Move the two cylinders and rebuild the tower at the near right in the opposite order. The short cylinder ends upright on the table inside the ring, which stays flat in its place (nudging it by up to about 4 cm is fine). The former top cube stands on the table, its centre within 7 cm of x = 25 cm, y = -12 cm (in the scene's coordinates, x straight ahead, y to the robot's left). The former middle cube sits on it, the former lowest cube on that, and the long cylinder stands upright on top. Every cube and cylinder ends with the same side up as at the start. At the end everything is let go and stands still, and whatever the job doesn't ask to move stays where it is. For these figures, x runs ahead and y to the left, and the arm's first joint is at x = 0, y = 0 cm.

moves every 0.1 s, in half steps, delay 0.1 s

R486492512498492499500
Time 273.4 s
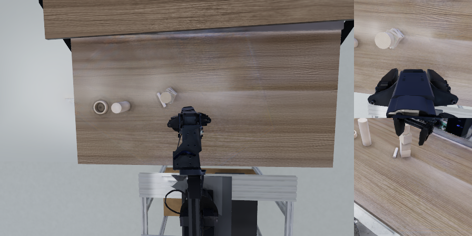C598 R494661229494600504401494489056

R469480527501484498500
R456474537500478497500
R446472540500472497500
R445478539500470497500
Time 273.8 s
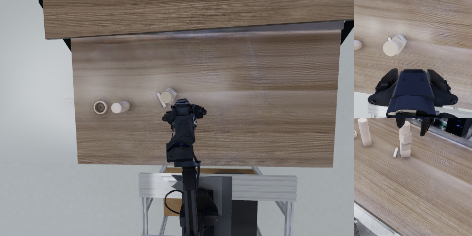C598 R491657235496600502402496482056

R451484531500470497500
R467492518500480497500
R472496515501480498500
R470496518498474499500
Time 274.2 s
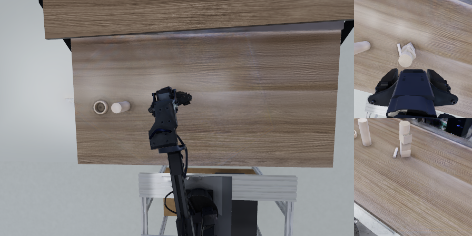C598 R484655241499600501406499466056

R476498512498480499500
R480506510501484498500
R484510508501482498500
R484508508502482501500
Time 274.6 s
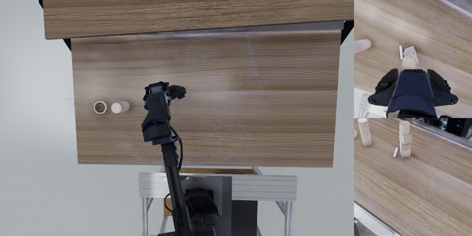C598 R481656243501600499410500457056

R487504505502488501500
R492504501
R491506499
R492510497
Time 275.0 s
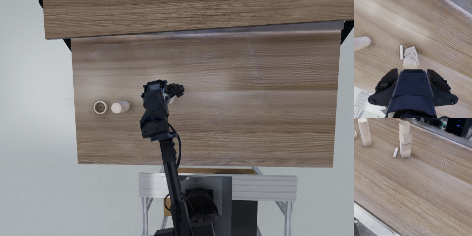C598 R481658244501600498412500453056

R492510497
R492506494
R492502497
R491500499
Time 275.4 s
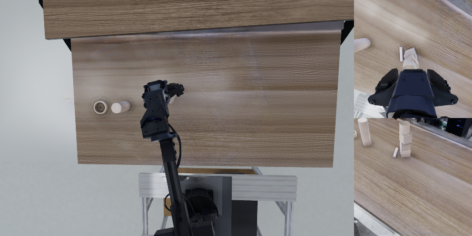C598 R481659244501600499412501453056

R494498498
R494500498
R491500499
R494498498
R497498500
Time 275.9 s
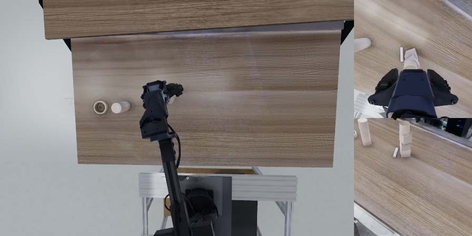C598 R480659244501600499412501452056

hold
hold
R495514496
R492530494
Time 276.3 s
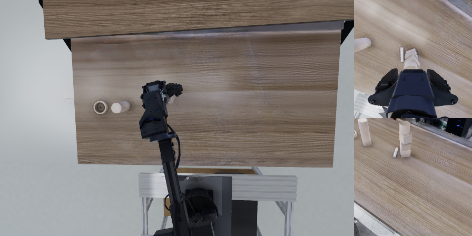C598 R480660244501600500413501451056

R493530493
R495524496
R498516499497502500460
R501510498497502500460
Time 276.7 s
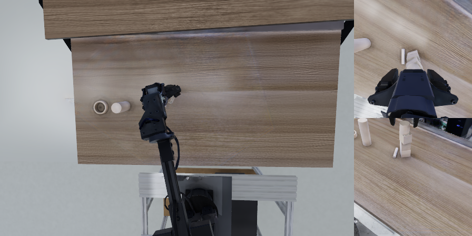C598 R479664243501600501414501450042

R500504500500502500460
R502504501500502500473
R502504501497502500473
R500504500497502500473
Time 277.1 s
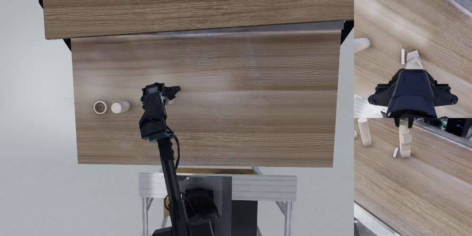C598 R479664243501600501414501450028

R500488500
R502474501
R500460503
R500450500
R499462504
R499480504
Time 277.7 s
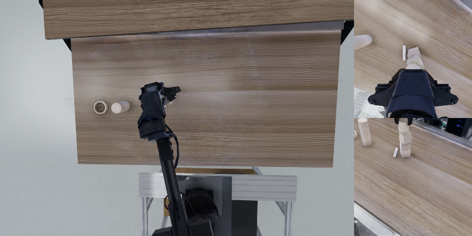C598 R479661242502600497414500450028

R499488502
R500488500
R502488501
R502488501
R499490502
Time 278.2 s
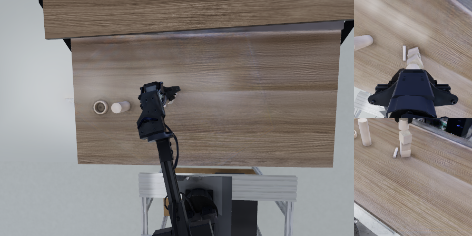C598 R479660242502600497414500450028

R500494500
hold
hold
hold
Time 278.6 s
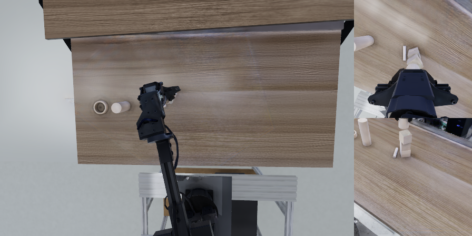C598 R479659243501600498413500450028

hold
R482504497500496500490
R460506494500492500490
R438504490500490503490
R424502490502486504490
R428502490503486502490
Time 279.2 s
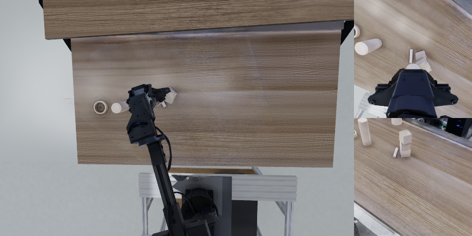C598 R471658242500600500415500447028

R427502489502488501490
R425504488502488501490
R423504487502486501490
R422506486502486501490
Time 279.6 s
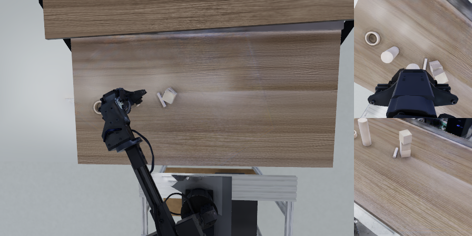C598 R455656240497600504419500441028

R422506486502486501490
R427508485500486500490
R424514485502486501490
R423524487502486501490
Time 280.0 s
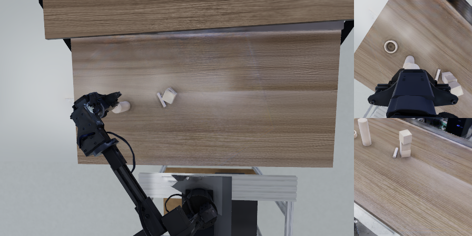C598 R441655238494600506424499435028

R442524488500488500490
R448536490500486500490
R444548492503484502490
R462540495502490501490
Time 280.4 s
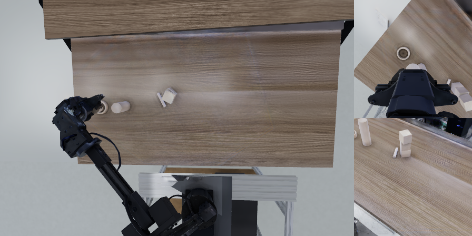C598 R431659237493600506428499430028

R471550492500488500490
R471562496503484502490
R482550494502488501490
R489548485500488500490
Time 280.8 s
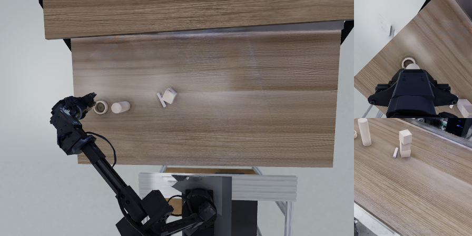C598 R424666237488599509434499425028

R488552482503484500490
R493540485501488498490
R495538489500488500490
R496540495502486501490
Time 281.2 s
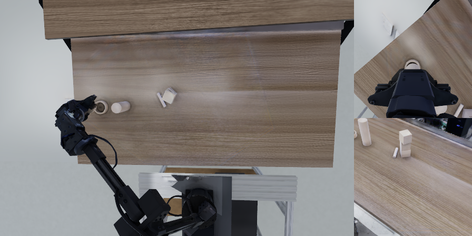C598 R422672235485598511440500420028

R499536494501490498490
R504532498501490498490
R507528500500488500490
R509528501500490500490
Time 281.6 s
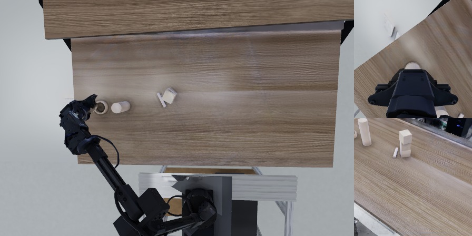C598 R422675235483598511445500417028

R508528503501492498490
R507528500500494497490
R504530498
R502528497
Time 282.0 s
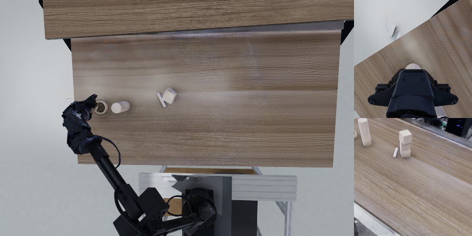C598 R422678235482598512449501414028

R504522498
R505520496
R504516498
R502516497
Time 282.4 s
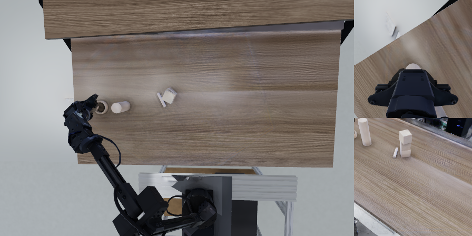C598 R422679235482598512449501414028

R502514497
R502514497
R504512498
R501508498
R501502498
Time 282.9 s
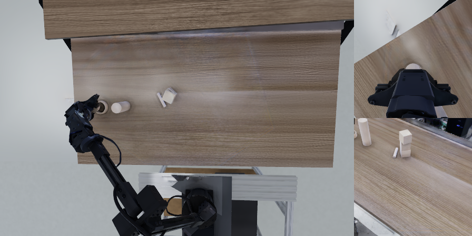C598 R422680235483598511450501414028

hold
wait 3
R503508500
R507514500
R510508500
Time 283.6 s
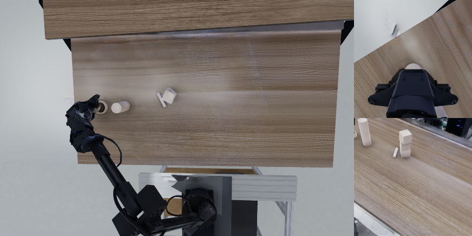C598 R422681234483598511450501413028

R508500499
R509502501498500496490
R509506501496500492490
R506506499494500488490
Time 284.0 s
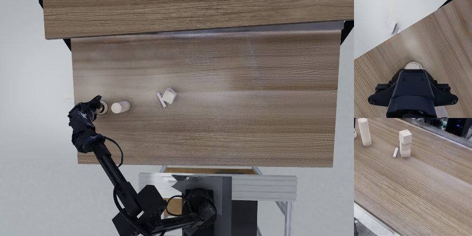C598 R423683234484598510451501413028

R499510494492500484490
R492508497493500485490
R491502499497502490490
R496506499495502489490
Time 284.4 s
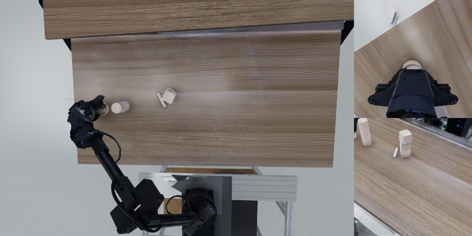C598 R425686233493600504450500413028

R498508503492502484490
R496504505495500489490
R496502502
hold
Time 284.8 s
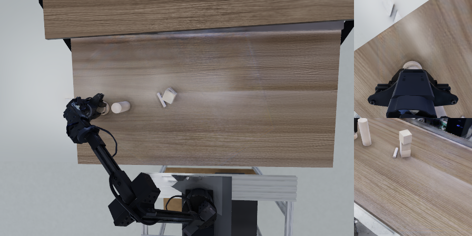C598 R425686234500600500449500414028

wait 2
R497500500501500498517
R498500499501500498517
R498500499500502500513
hold
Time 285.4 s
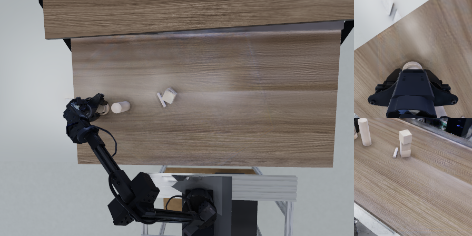C598 R425687234501600500450500414043

hold
hold
hold
R500484500500500500513
R500472500499502502513
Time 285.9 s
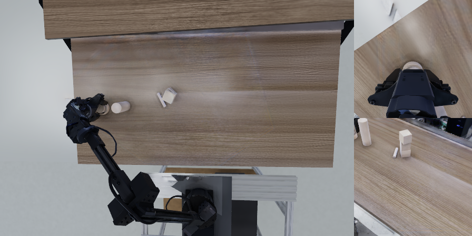C598 R425687234501600499449500414046

R499456502500502503507
R499448502
R501430506
R504422505503498502500
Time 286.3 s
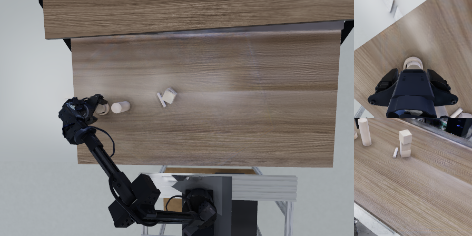C598 R425680233503600497449499414055

R517420507
R530422509504498505500
R549436513
R561452514503496502500
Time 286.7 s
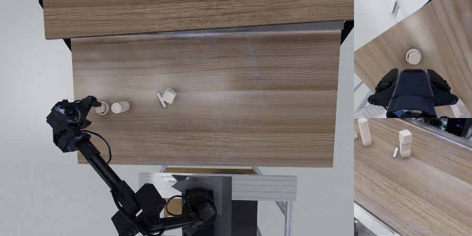C598 R427665233500600500452500412055

R552470513
R558484512
R569486513
R571484514
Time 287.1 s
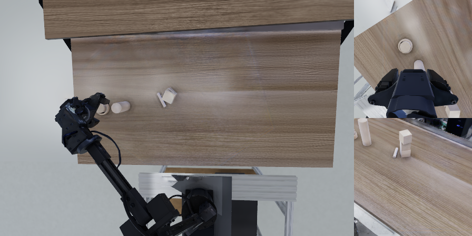C598 R439662235502600498453499411055

R574486516502502501500
R577492516
R574494516
R577496516502500501500
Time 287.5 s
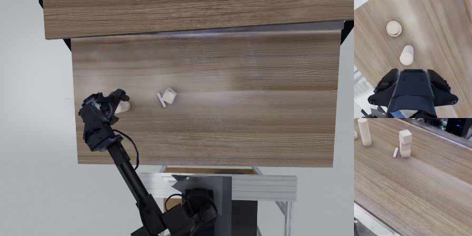C598 R451660237502600498454499411055

R579496517
R558498512
R553498511
R558500512502498501500
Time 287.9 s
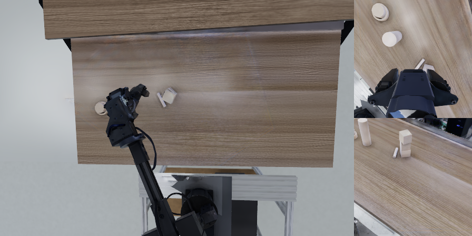C598 R464660239502600498455499411055

R566502515
R563504516
R545502513
R536504508503500502500
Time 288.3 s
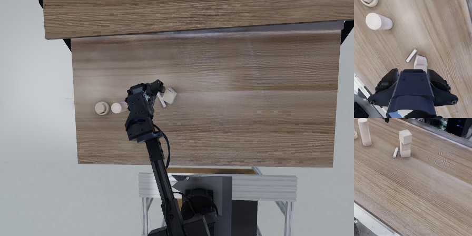C598 R474661242503600497455499411055

R533508506
R525506503
R516508502502500501500
R512514501
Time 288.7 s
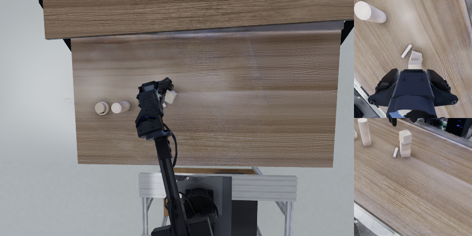C598 R478662243502600498456499410055

R511516498
R512516501
R509514501
R506516499
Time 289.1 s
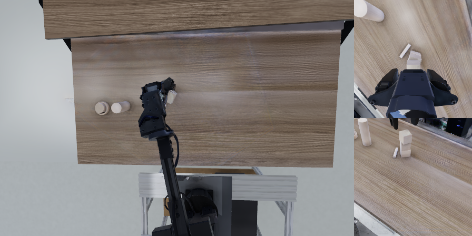C598 R479664243502600500456500410055

R506516499
R506510499
R507506497
R506504499
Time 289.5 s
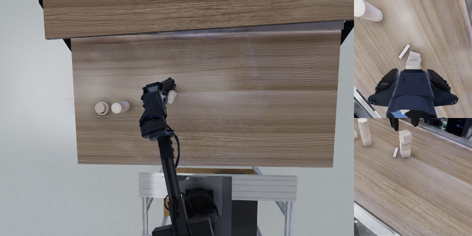C598 R479666243502600500456501410055

R506504499
R506504499
R504502501
hold
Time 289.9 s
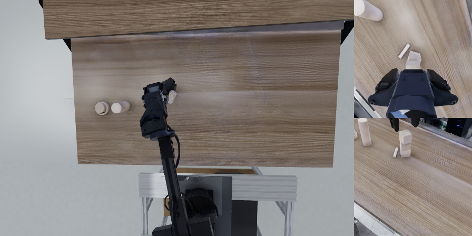C598 R479666243502600500456501410055

hold
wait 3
R500514500
R501528498500498500500
R502536497
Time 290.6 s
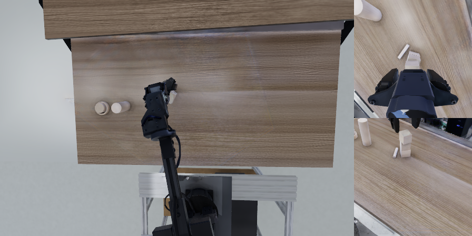C598 R479667244501600501457502410055

R502538497
R501530498
R501524498
R500514500497502500460
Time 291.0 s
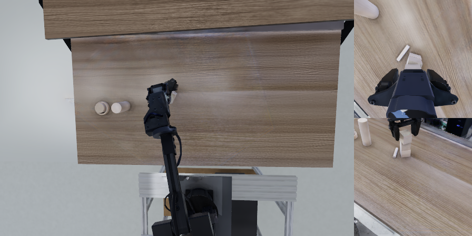C598 R480674243501600501458502409055

R500508497498500499460
R500502500498500499460
R500502500500500500473
R500502500500500500473
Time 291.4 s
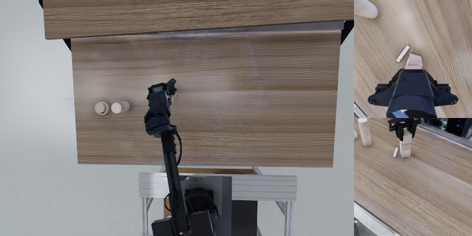C598 R480674243501600501457501410028

R500502500498500499473
R502490501
R498474499
R500460500
R502452501
R498462506
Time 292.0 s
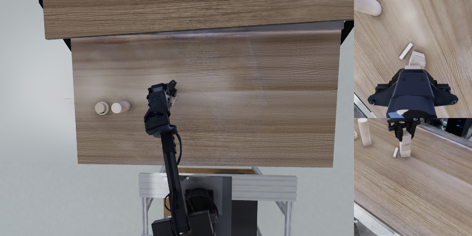C598 R480673242502600496457497410028

R498478506
R500488503
R500488503
R500488503
R499488502
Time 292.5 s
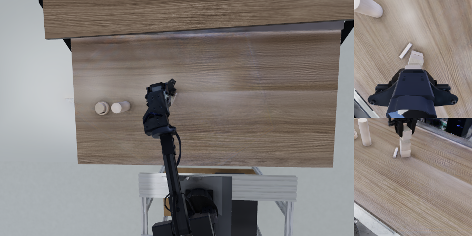C598 R480670242502600497457498410028

R499492502
R500494503
hold
hold
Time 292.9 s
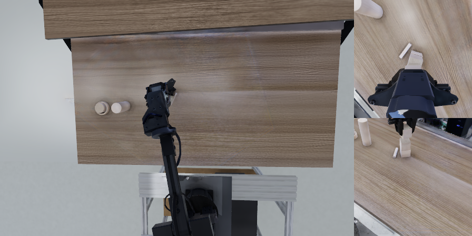C598 R480669243502600498457499410028

hold
R519500494500510500490
R537502487497520498490
R557510479498526499490
R569518473498526499490
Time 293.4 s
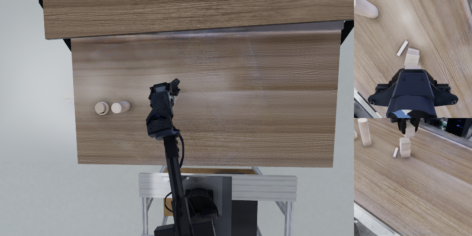C598 R483668242501600499451499413028

R573520471498528499490
R570520474500526500490
R570522474500526500490
R570524474500526500490
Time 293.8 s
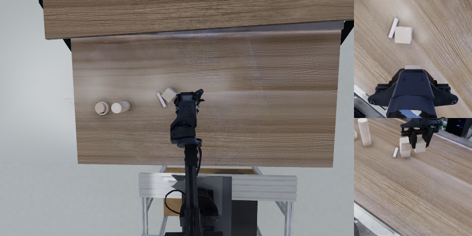C598 R497671237502600497437499423028

R548518481500518500490
R548518481500520500490
R558522478502524501490
R562524476500526500490
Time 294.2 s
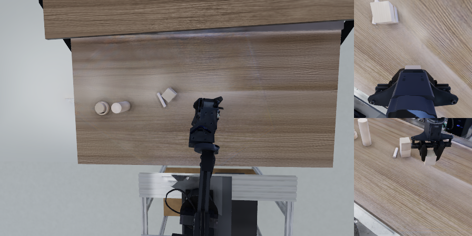C598 R508674233502600497426499433028

R562528476500530500490
R560534474500534500490
R540528479499524502490
R534526477498528503490
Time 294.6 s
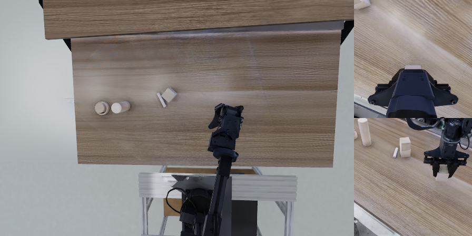C598 R520678230502600499415501447028

R534528477499532502490
R527524480497524500490
R520526482496524502490
R519528487499528502490
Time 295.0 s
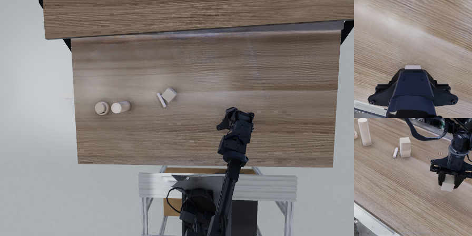C598 R525680227502600500407502463028

R517526487499524502490
R509526487496516502490
R501526491496512502490
R500528490496512502490
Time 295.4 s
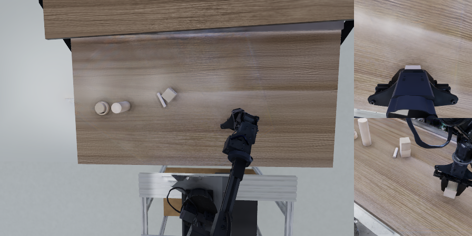C598 R528684226502600501403502476028

R500522493499508502490
R499522492498504503490
R499524492
R499524494
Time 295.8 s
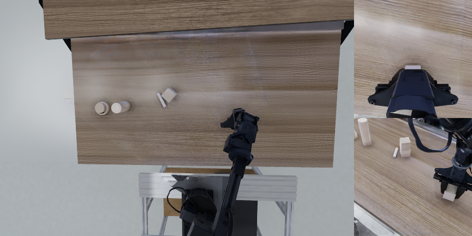C598 R529686226501600501402502480028

R497518493
R496514492
R497510493
R497512493
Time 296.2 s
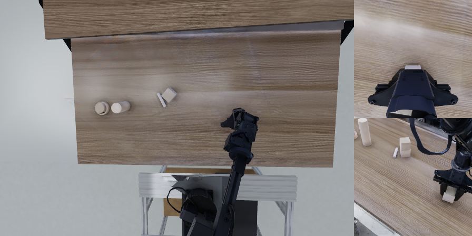C598 R529688226501600501402501480028

R497510493
R496510495
R498508496
R500506497
hold
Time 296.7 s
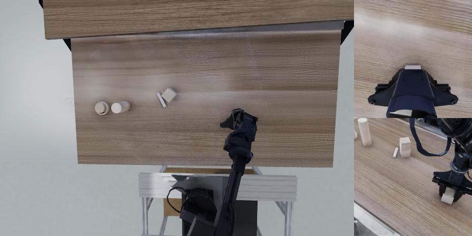C598 R528689226501600500402501480028

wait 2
R500500500500502500517
R500500500500502500517
R500500497500500500514
hold
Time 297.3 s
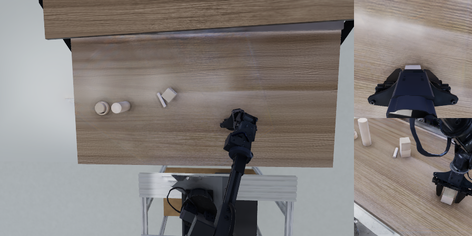C598 R528689225500600500402500481043

hold
hold
hold
R502480501501498498512
R502462501498496499512
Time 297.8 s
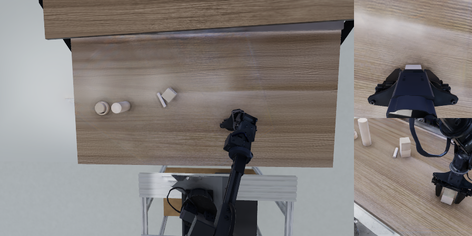C598 R528689225500600499402500481049

R500446500498496499507
R502430504
R484432516505490496500
R464442523505482496500
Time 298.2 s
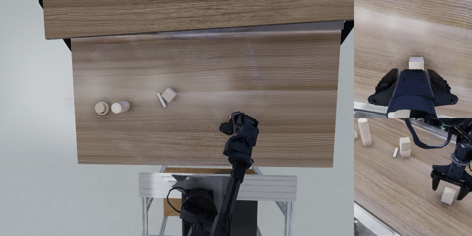C598 R527680224499600497402498480055

R444460526502480497500
R432468533504480498500
R427472534503478500500
R426478531501478498500
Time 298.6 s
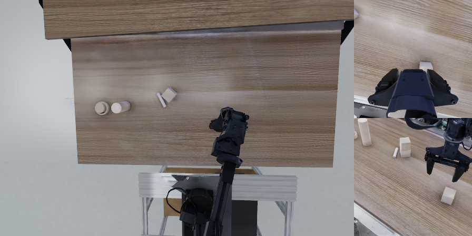C598 R517674229500600497405499470055

R426484531501480498500
R425488530501478498500
R425486530501476498500
R424486527498476499500
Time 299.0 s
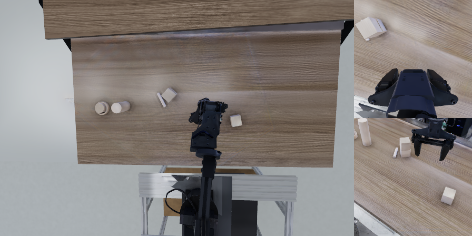C598 R503670235500600500409500458055

R440490521498480499500
R442492520501478498500
R439494520500476497500
R432496523498474499500
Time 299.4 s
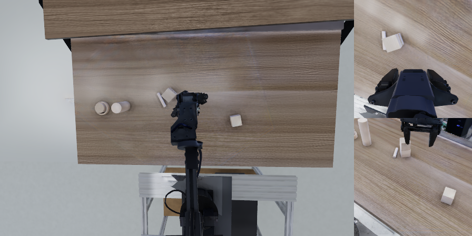C598 R494669239500600500415500448055

R436500521498474499500
R456500513498482499500
R466500510500480497500
R469504509501476498500
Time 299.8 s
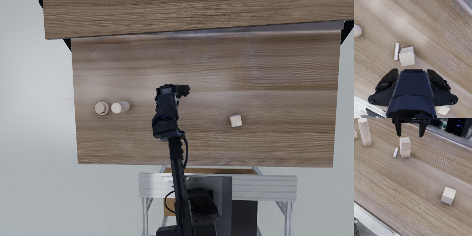C598 R484669243500600500422500438055

R475504507498482499500
R481508506498484499500
R484510508501484498500
R484510508501486498500
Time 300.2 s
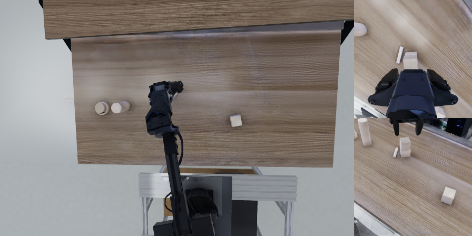C598 R481671244501600499429499429055

R489510505500490500500
R493510500500494500500
R495510496
R496512495
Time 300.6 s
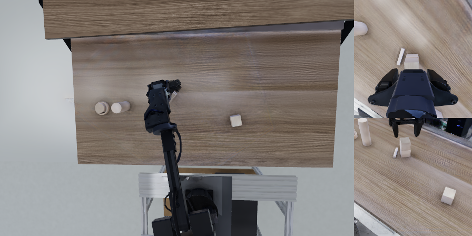C598 R480672244501600499432500427055

R497508498
R495506496
R495502496
R495502496
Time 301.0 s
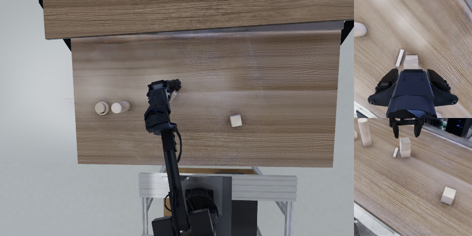C598 R480673245500600500432500427055

R496502499
R495502496
R497502498
hold
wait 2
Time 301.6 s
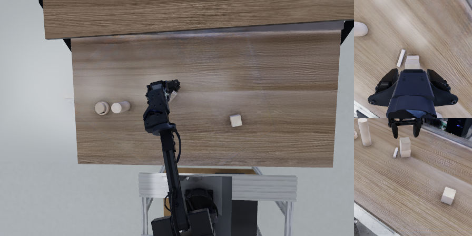C598 R479673244500600500433500426055

hold
R500514500
R498528499
R498534499
R500536497
R501528498
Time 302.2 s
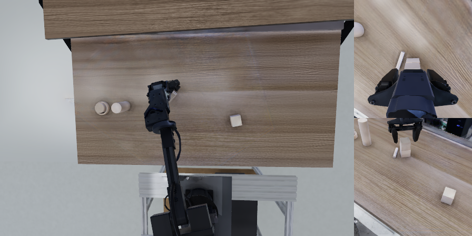C598 R479678245500600500433501426055

R501522498
R499508502500500500460
R501502498500500500460
R500500500500500500460
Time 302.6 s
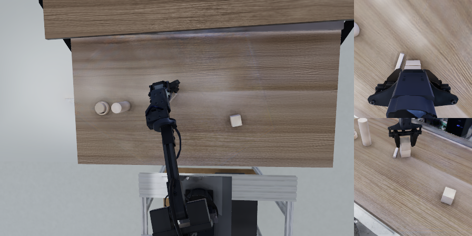C598 R479682244501600500433500426029

R500500500500500500472
R500500500500500500472
R501500498500500500472
R500486500
R500472500
R502458501
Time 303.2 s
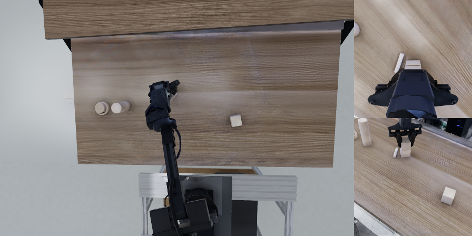C598 R479682244501600500433500426029

R499450502
R500462503
R499476509
R499486504
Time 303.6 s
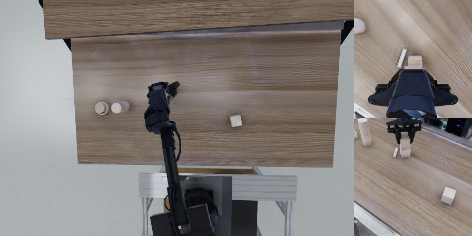C598 R479678243501600497433499426029

R499488504
R499488504
R501488506
R499490504
R499494502
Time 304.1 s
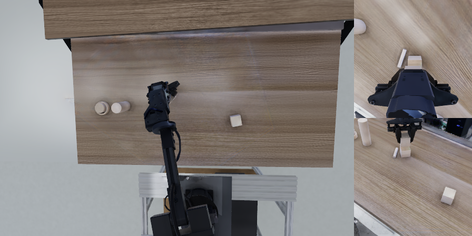C598 R479677243501600498433499426029

R500496503
hold
hold
hold
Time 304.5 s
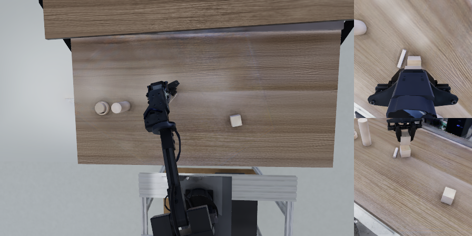C598 R479676244501600498433499426029

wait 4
R520504492498510499490
R539508484497518498490
R560504479498520499490
R573500474498520499490
R575500475500520500490
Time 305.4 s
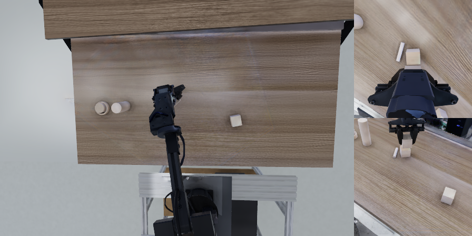C598 R486676240501600496427498432029

R574500476503518500490
R576498473501520498490
R577496474500520500490
R549500483502512501490
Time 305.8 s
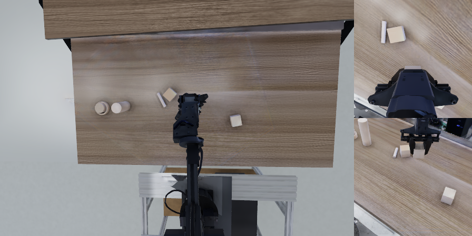C598 R500675235501600496420499441029

R550502482502516501490
R562504476501518498490
R562504476500520500490
R561504477502522501490
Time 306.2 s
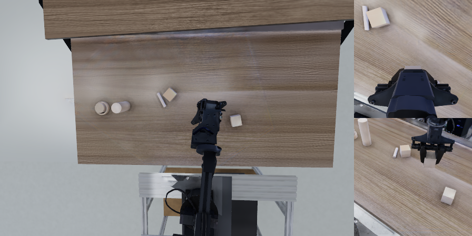C598 R509675232501600497415499448029

R565506475501526498490
R565510475502528501490
R557514479502524501490
R543514482500518500490
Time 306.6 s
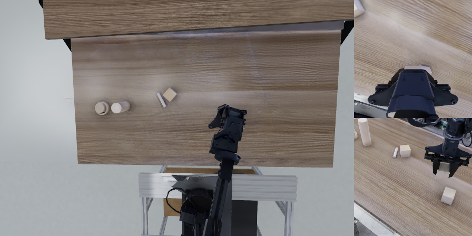C598 R522675228501600498407500463029

R533518485500520500490
R527520487500520500490
R519518487499518502490
R513520489499514502490
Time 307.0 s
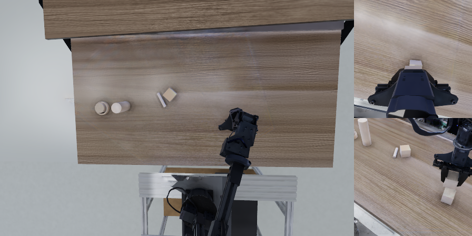C598 R527676227502600500404502472029

R507522493499512502490
R505524494498510503490
R503522492498508503490
R501522491497506500490
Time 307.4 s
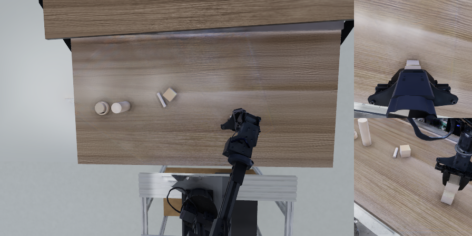C598 R528678227501600500403501477029

R500524493
R500524493
R500518493
R499512494
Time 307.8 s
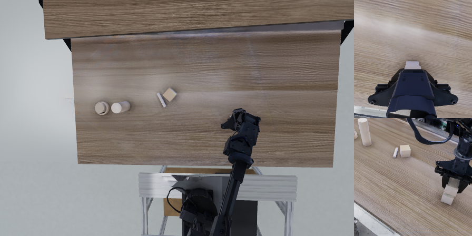C598 R528681227502600501403502478029

R499510494
R499510494
R500510493
R499510494
R501506496
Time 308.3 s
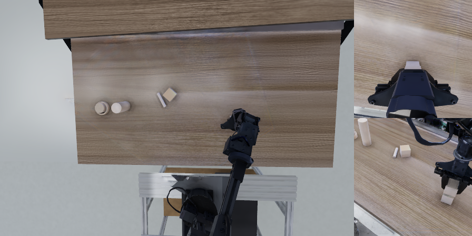C598 R528681226501600500402501478029

R501504498
hold
hold
hold
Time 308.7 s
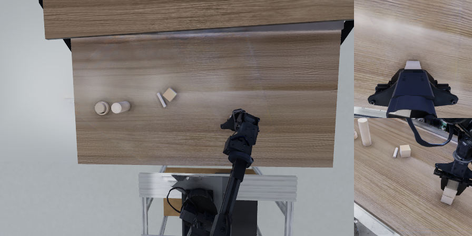C598 R528682226501600500402501479029

hold
R500500500500500500516
R500500500500500500516
R500500500500500500513
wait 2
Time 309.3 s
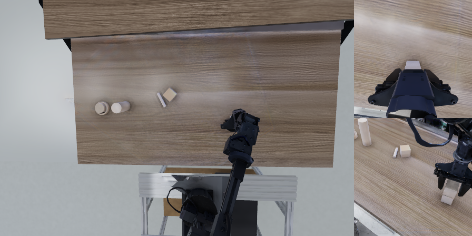C598 R528682226501600500402501479043

hold
hold
R500480500500498500513
R500460500500496500512
R502442501501496498506
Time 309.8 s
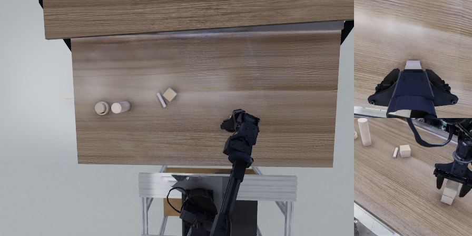C598 R528681224500600497402499479055

R502428504
R484436516505508496500
R463454520504520498500
R444476526504518498500
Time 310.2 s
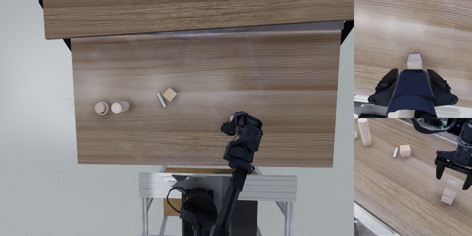C598 R526672225500600496400499491055

R429490533504516498500
R424496534503514500500
R425498532501512498500
R425500532501514498500
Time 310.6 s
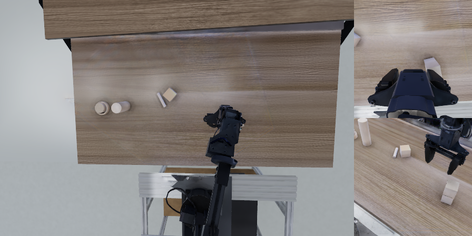C598 R515670230500600498400500506055

R423504531501514498500
R449502520
R449502520500506500500
R437504526502518501500
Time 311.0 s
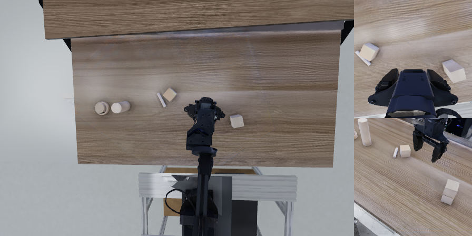C598 R504671234501600498402501519055

R439504523500512500500
R439506523500516500500
R434508527503526500500
R431512527500526500500
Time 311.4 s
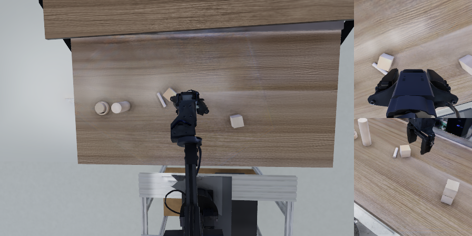C598 R492673239500600498409501540055

R438510524500520500500
R454506519500512500500
R463508513500516500500
R466510513503522500500
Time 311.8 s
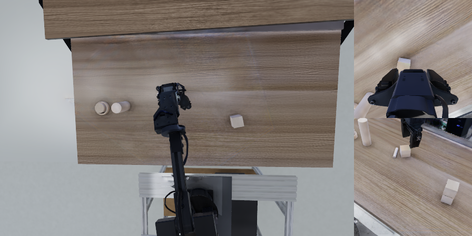C598 R484676243500600499417501556055

R474506509503514500500
R481508506500510500500
R484510508502514501500
R487510508503512500500
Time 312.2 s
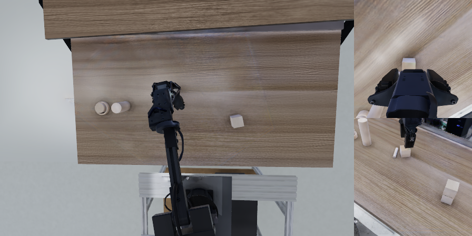C598 R481679244500600498425502566055

R488510503
R490508500
R492510497
R494512495
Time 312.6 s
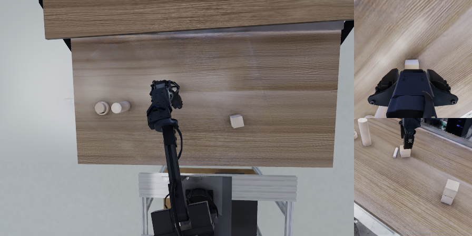C598 R480680245500600500427500569055

R495508496
R495504496
R494500498
R494500498
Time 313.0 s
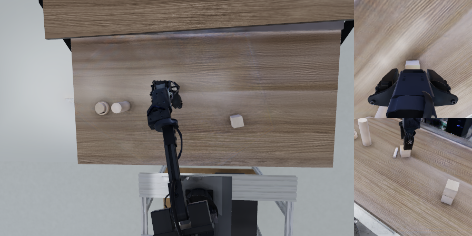C598 R480681245500600500427500568055

R494500498
R496500499
hold
hold
hold
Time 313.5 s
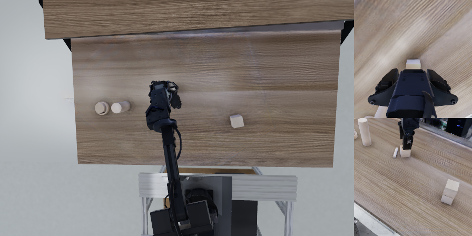C598 R479681245500600500427500568055

hold
R500514500
R503528500
R504536498
R501538498
R501528498
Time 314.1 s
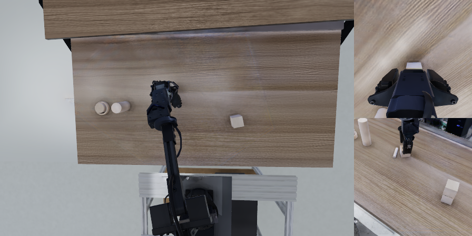C598 R479686245500600501427499568055

R504520498
R503510500499500502460
R501504498499500502460
R501500498500500500460
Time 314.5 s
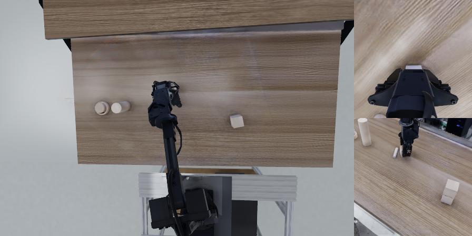C598 R479690245500600501427500568029

R502500501500502500472
R503502500499500502472
R502498501499500502472
R502488501
R500476500
R500460503
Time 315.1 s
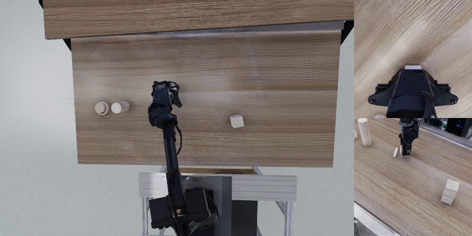C598 R479690245501600500427501568029

R502448501
R499460504
R497478508
R501486506
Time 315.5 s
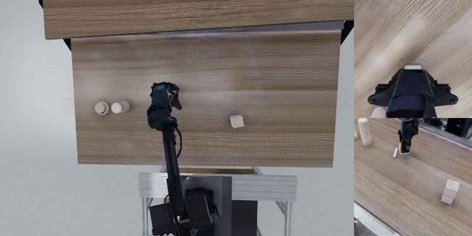C598 R480685243501600497426503568029

R501488506
R501488506
R499490504
R499494502
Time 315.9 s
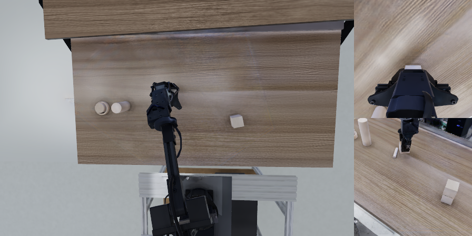C598 R480684244501600498426502568029

hold
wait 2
R519496494498490499490
R539494486497482498490
R557488479498478499490
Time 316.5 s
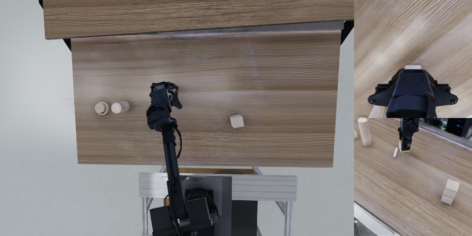C598 R480682244500600499420501560029

R570484474498480499490
R573482474498482499490
R573480474500482500490
R573480471498482499490
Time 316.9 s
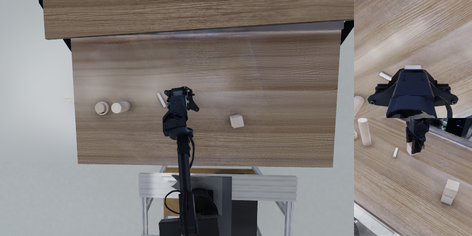C598 R493678240501600500410501545029

R573480471498482499490
R548488481500492500490
R550490479498490499490
R561488473497476500490
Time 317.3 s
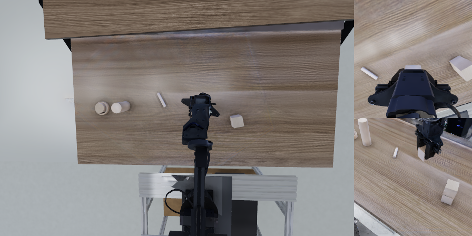C598 R504674236501600500405501532029

R561488473497482500490
R563486474500480500490
R564488472499470502490
R565492468497472500490
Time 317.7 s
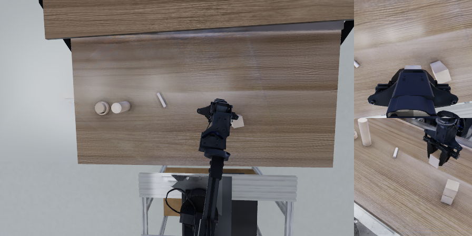C598 R514671233501600500401501513029

R558498468497478500490
R537502472497486500490
R530508482499484502490
R528514485499476502490
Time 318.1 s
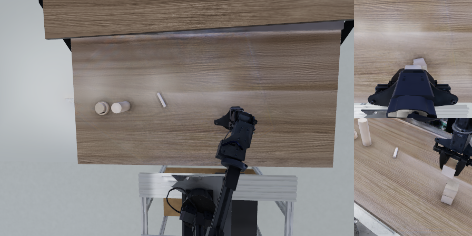C598 R525669228502600500400502491029

R524516488499482502490
R515522489496490502490
R510524493497492500490
R506524495499492502490
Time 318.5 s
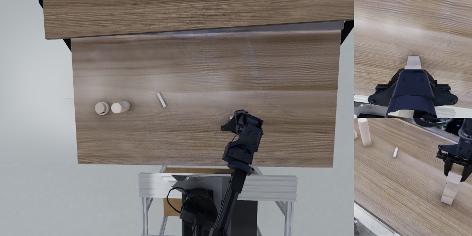C598 R528670226502600500402502481029

R503522492
R502522494
R499524494
R499524494
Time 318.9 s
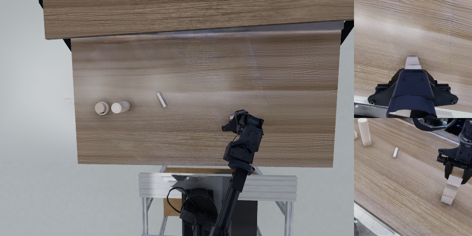C598 R528672226502600501402502478029

R500520493
R501514496
R501512496
R501512496
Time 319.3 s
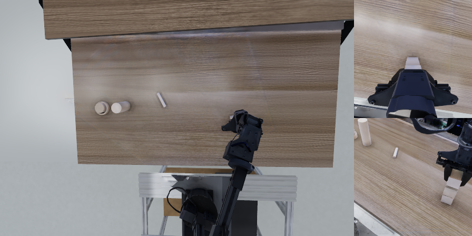C598 R528673226502600500402502478029

R499512494
R501510496
R501508496
R500506497
R500504497
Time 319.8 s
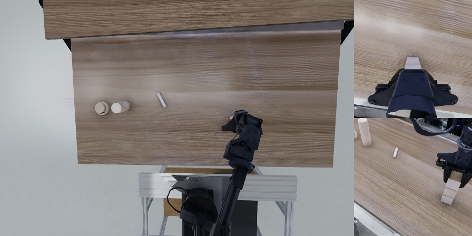C598 R528674226501600500402501478029

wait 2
R501502498500500500516
R500500500500500500516
R500500500500500500513
hold
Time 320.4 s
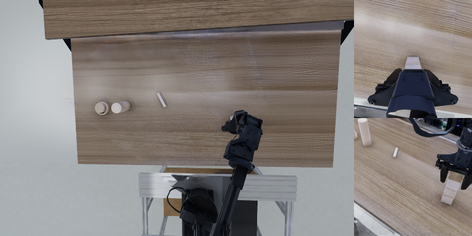C598 R528675226501600500402501478042

hold
hold
hold
R500478500500498500513
R500458500498498499513
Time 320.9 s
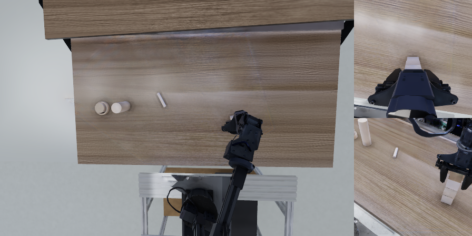C598 R528675225501600499402501478046

R500438503501498498507
R503426507505500496500
R483434510506500495500
R461450509505498496500
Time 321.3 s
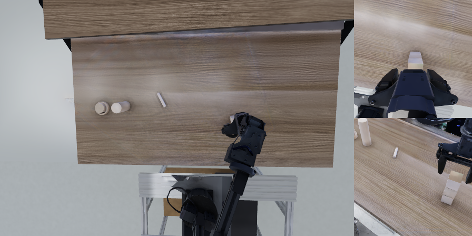C598 R528667224499600496402498478055

R440468508
R426480514504494498500
R423486511501492498500
R423486508501492498500
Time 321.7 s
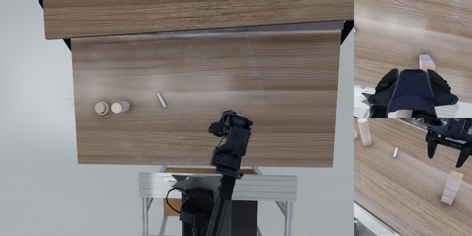C598 R518662226500600498402500480055

R421486507501492498500
R421484507501492498500
R421490507501492498500
R420492512504492498500
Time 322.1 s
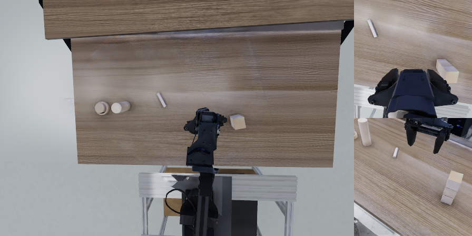C598 R503661228500600497402499478055

R421496510504492498500
R421496510503492500500
R420494512501494498500
R419496510
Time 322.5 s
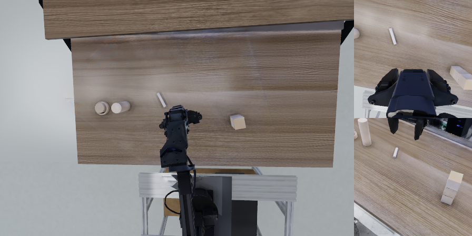C598 R489660230500600499403500476055

R420496509501492498500
R421496507501492498500
R422498506500494500500
R420498504500492500500
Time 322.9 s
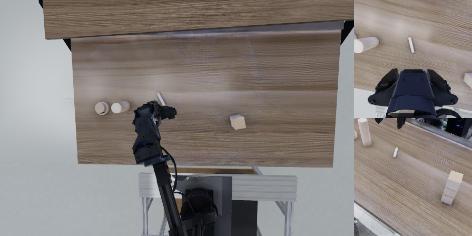C598 R472660233500600500403500474055

R419496506501494498500
R438498504
R442502502498494499500
R438502504498494499500
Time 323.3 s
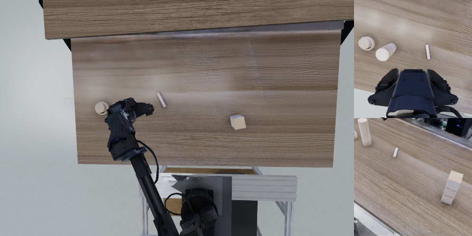C598 R461660234500600500404500472055

R430504504501494498500
R437506499
R460502498
R468506499501494498500
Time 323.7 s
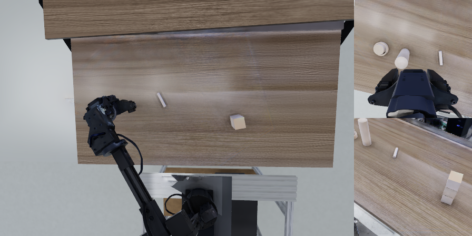C598 R450661235500600499405500470055

R469506502
R476504500
R482508502
R485510504501498498500
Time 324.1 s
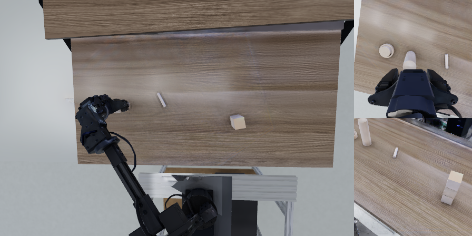C598 R445662235500600499405500468055

R485508504
R488510499
R494508495
R498510496
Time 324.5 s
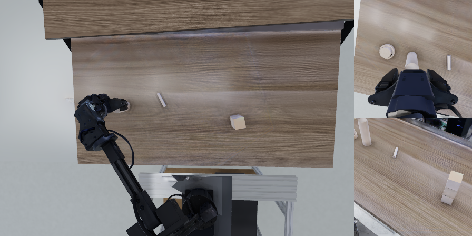C598 R444665236501600499406500467055

R498510496
R498508496
R498504496
hold
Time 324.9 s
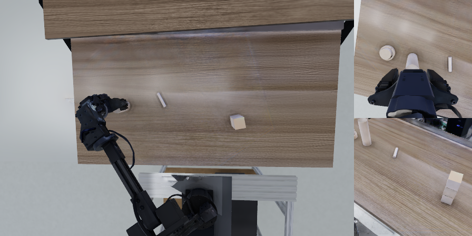C598 R444666236500600499406500467055

hold
hold
hold
hold
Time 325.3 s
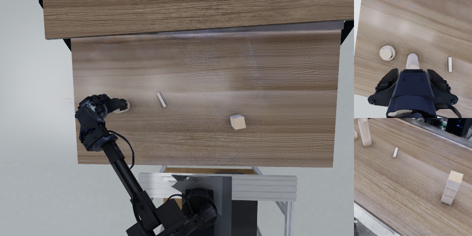C598 R443666236501600500406501467055

hold
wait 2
R502516501
R502532501
R502540497
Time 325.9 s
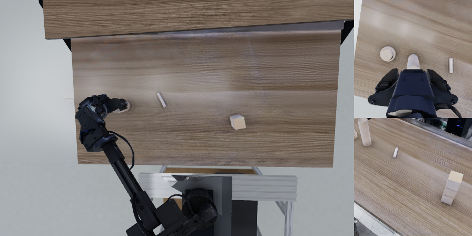C598 R443667236500600501406500467055

R501542498
R501536498
R501526498
R501514498497500500460
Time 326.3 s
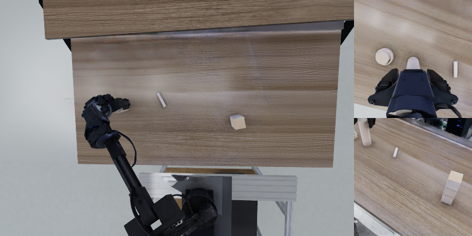C598 R443674236500600501406500467055

R501506498499500502460
R502504501500500500460
R500502500500498500472
R502502501500498500472
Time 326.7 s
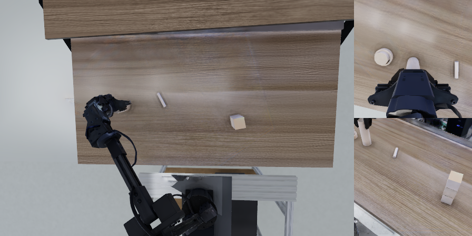C598 R443675236500600500406501467029

R502504501500500500472
R502488501
R500472500
R500458500
R500448500
R499462502
R496474505
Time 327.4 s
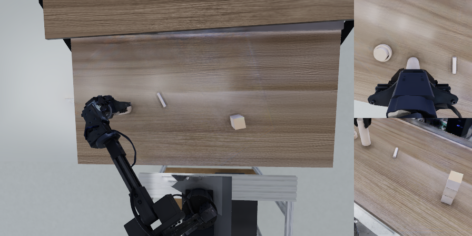C598 R444672235502600498406501467029

R498484503
R500486503
R498486503
R498490503
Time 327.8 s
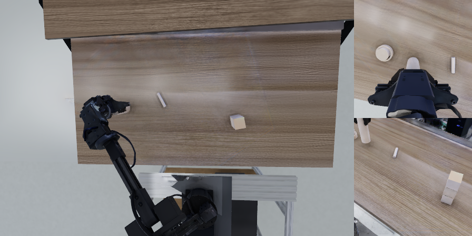C598 R444671235502600498406501467029

R499494502
hold
hold
hold
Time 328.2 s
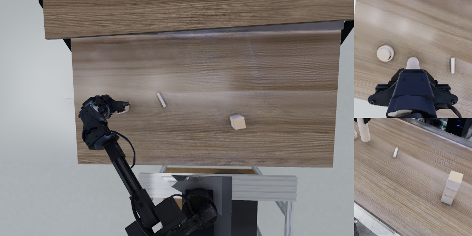C598 R444670235501600499406501467029

hold
R520498497498502499490
R541496495497502498490
R559490493
R572486493
R577482496
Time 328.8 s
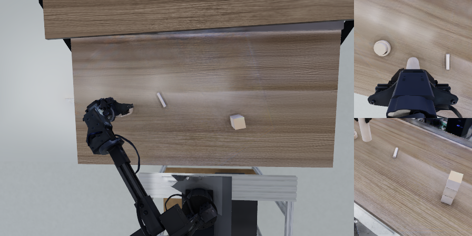C598 R451667233502600499406501465029

R577482496
R576484493
R576482493500502500490
R551490495
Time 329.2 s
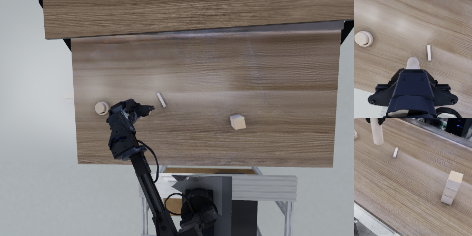C598 R463663233501600499407501465029

R551490495
R564488489
R579484490
R553490494
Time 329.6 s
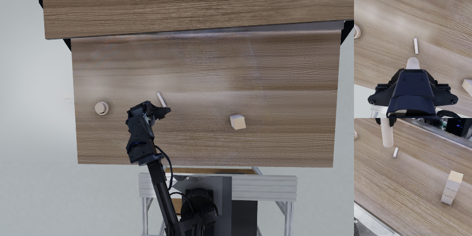C598 R474660232502600500407501464029

R551490495500504500490
R564490489
R576484490
R552492493
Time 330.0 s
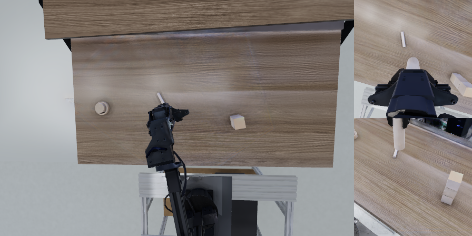C598 R487656231502600500407502463029

R552492493499504502490
R564488489
R577484489
R550490492
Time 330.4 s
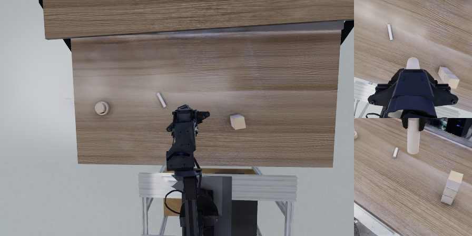C598 R499653230502600500407502463029

R547490492
R559482490499498502490
R563482491
R562486493
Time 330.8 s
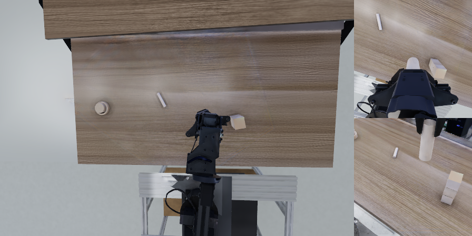C598 R509650227502600497407501462029

R566490493
R568494497
R563500498
R540504499
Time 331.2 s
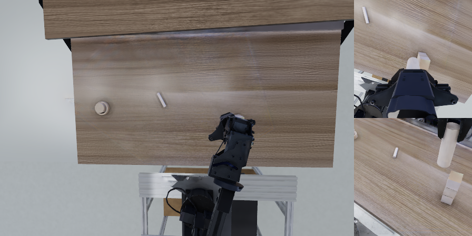C598 R521647226502600500407502462029

R533510499
R530512502498500503490
R526510501
R516518499
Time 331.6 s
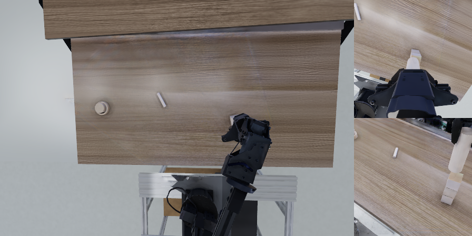C598 R526648226502600499407501463029

R507522497
R504526498
R504524498
R502522497
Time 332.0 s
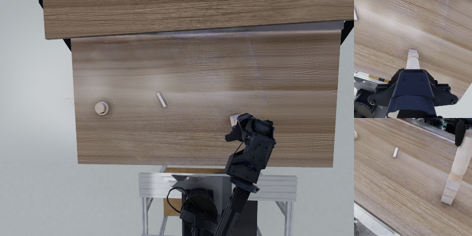C598 R528649226502600500407502463029

R502522497
R501524498
R501526498
R501520498
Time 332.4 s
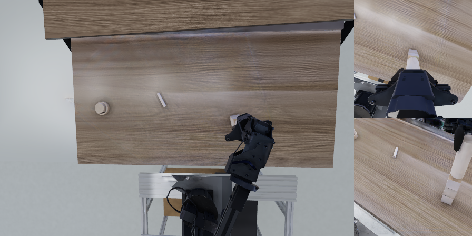C598 R528651226502600500407502463029

R501514498
R500510500
R500510500
R501512498
R503512500
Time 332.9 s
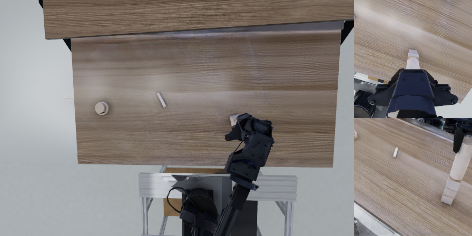C598 R528652226502600500407501463029

R500508500
R500506500
hold
hold
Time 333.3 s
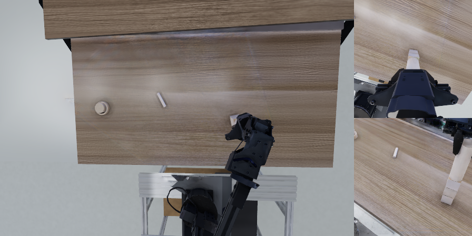C598 R528653226501600499407501463029

hold
R500502500500498500516
R500502500500498500516
R501500498500500500512
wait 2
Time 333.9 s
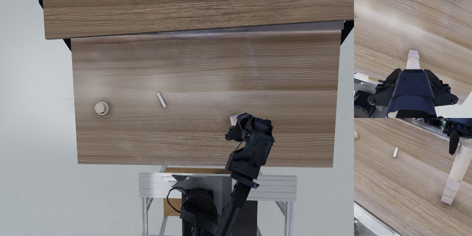C598 R528653226501600499407501463043

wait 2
R499478502501500498513
R500456500500500497513
R500436500501500498507
R500422503
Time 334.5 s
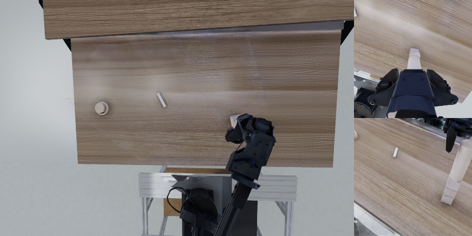C598 R528650225500600497407499463055

R500424503
R500428503
R500454500
R502478501
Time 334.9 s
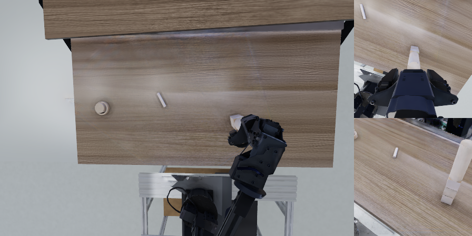C598 R528638226500600497407499462055

R500490497
R501490498
R501490498
R501490498
R501494498
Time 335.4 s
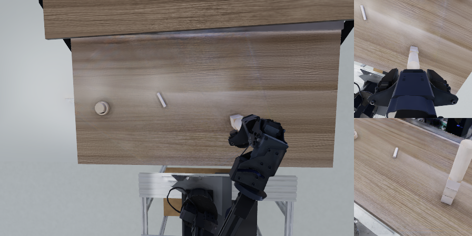C598 R528637226500600498407499462055

R501496498
R500496500
hold
hold
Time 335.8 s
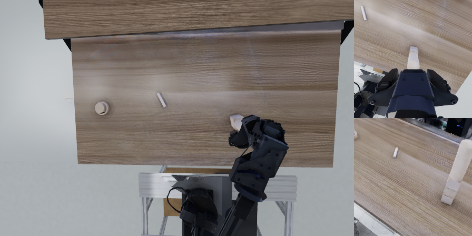C598 R528636226500600498407500462055

hold
hold
hold
hold
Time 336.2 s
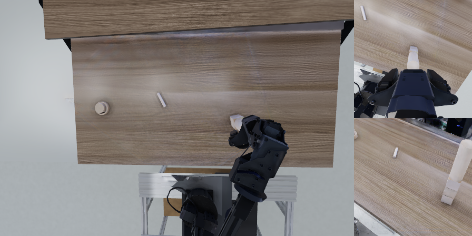C598 R528636226501600498407500462055

hold
hold
hold
hold
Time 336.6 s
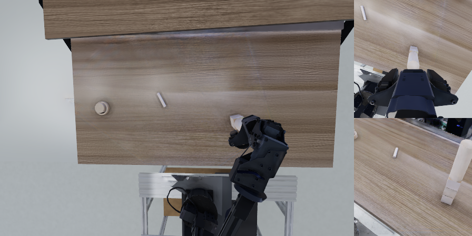C598 R528636226501600498407500462055

hold
hold
hold
hold
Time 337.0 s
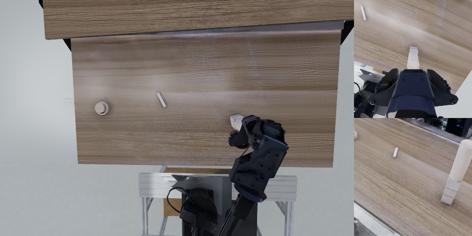C598 R528636226501600498407500462055

done
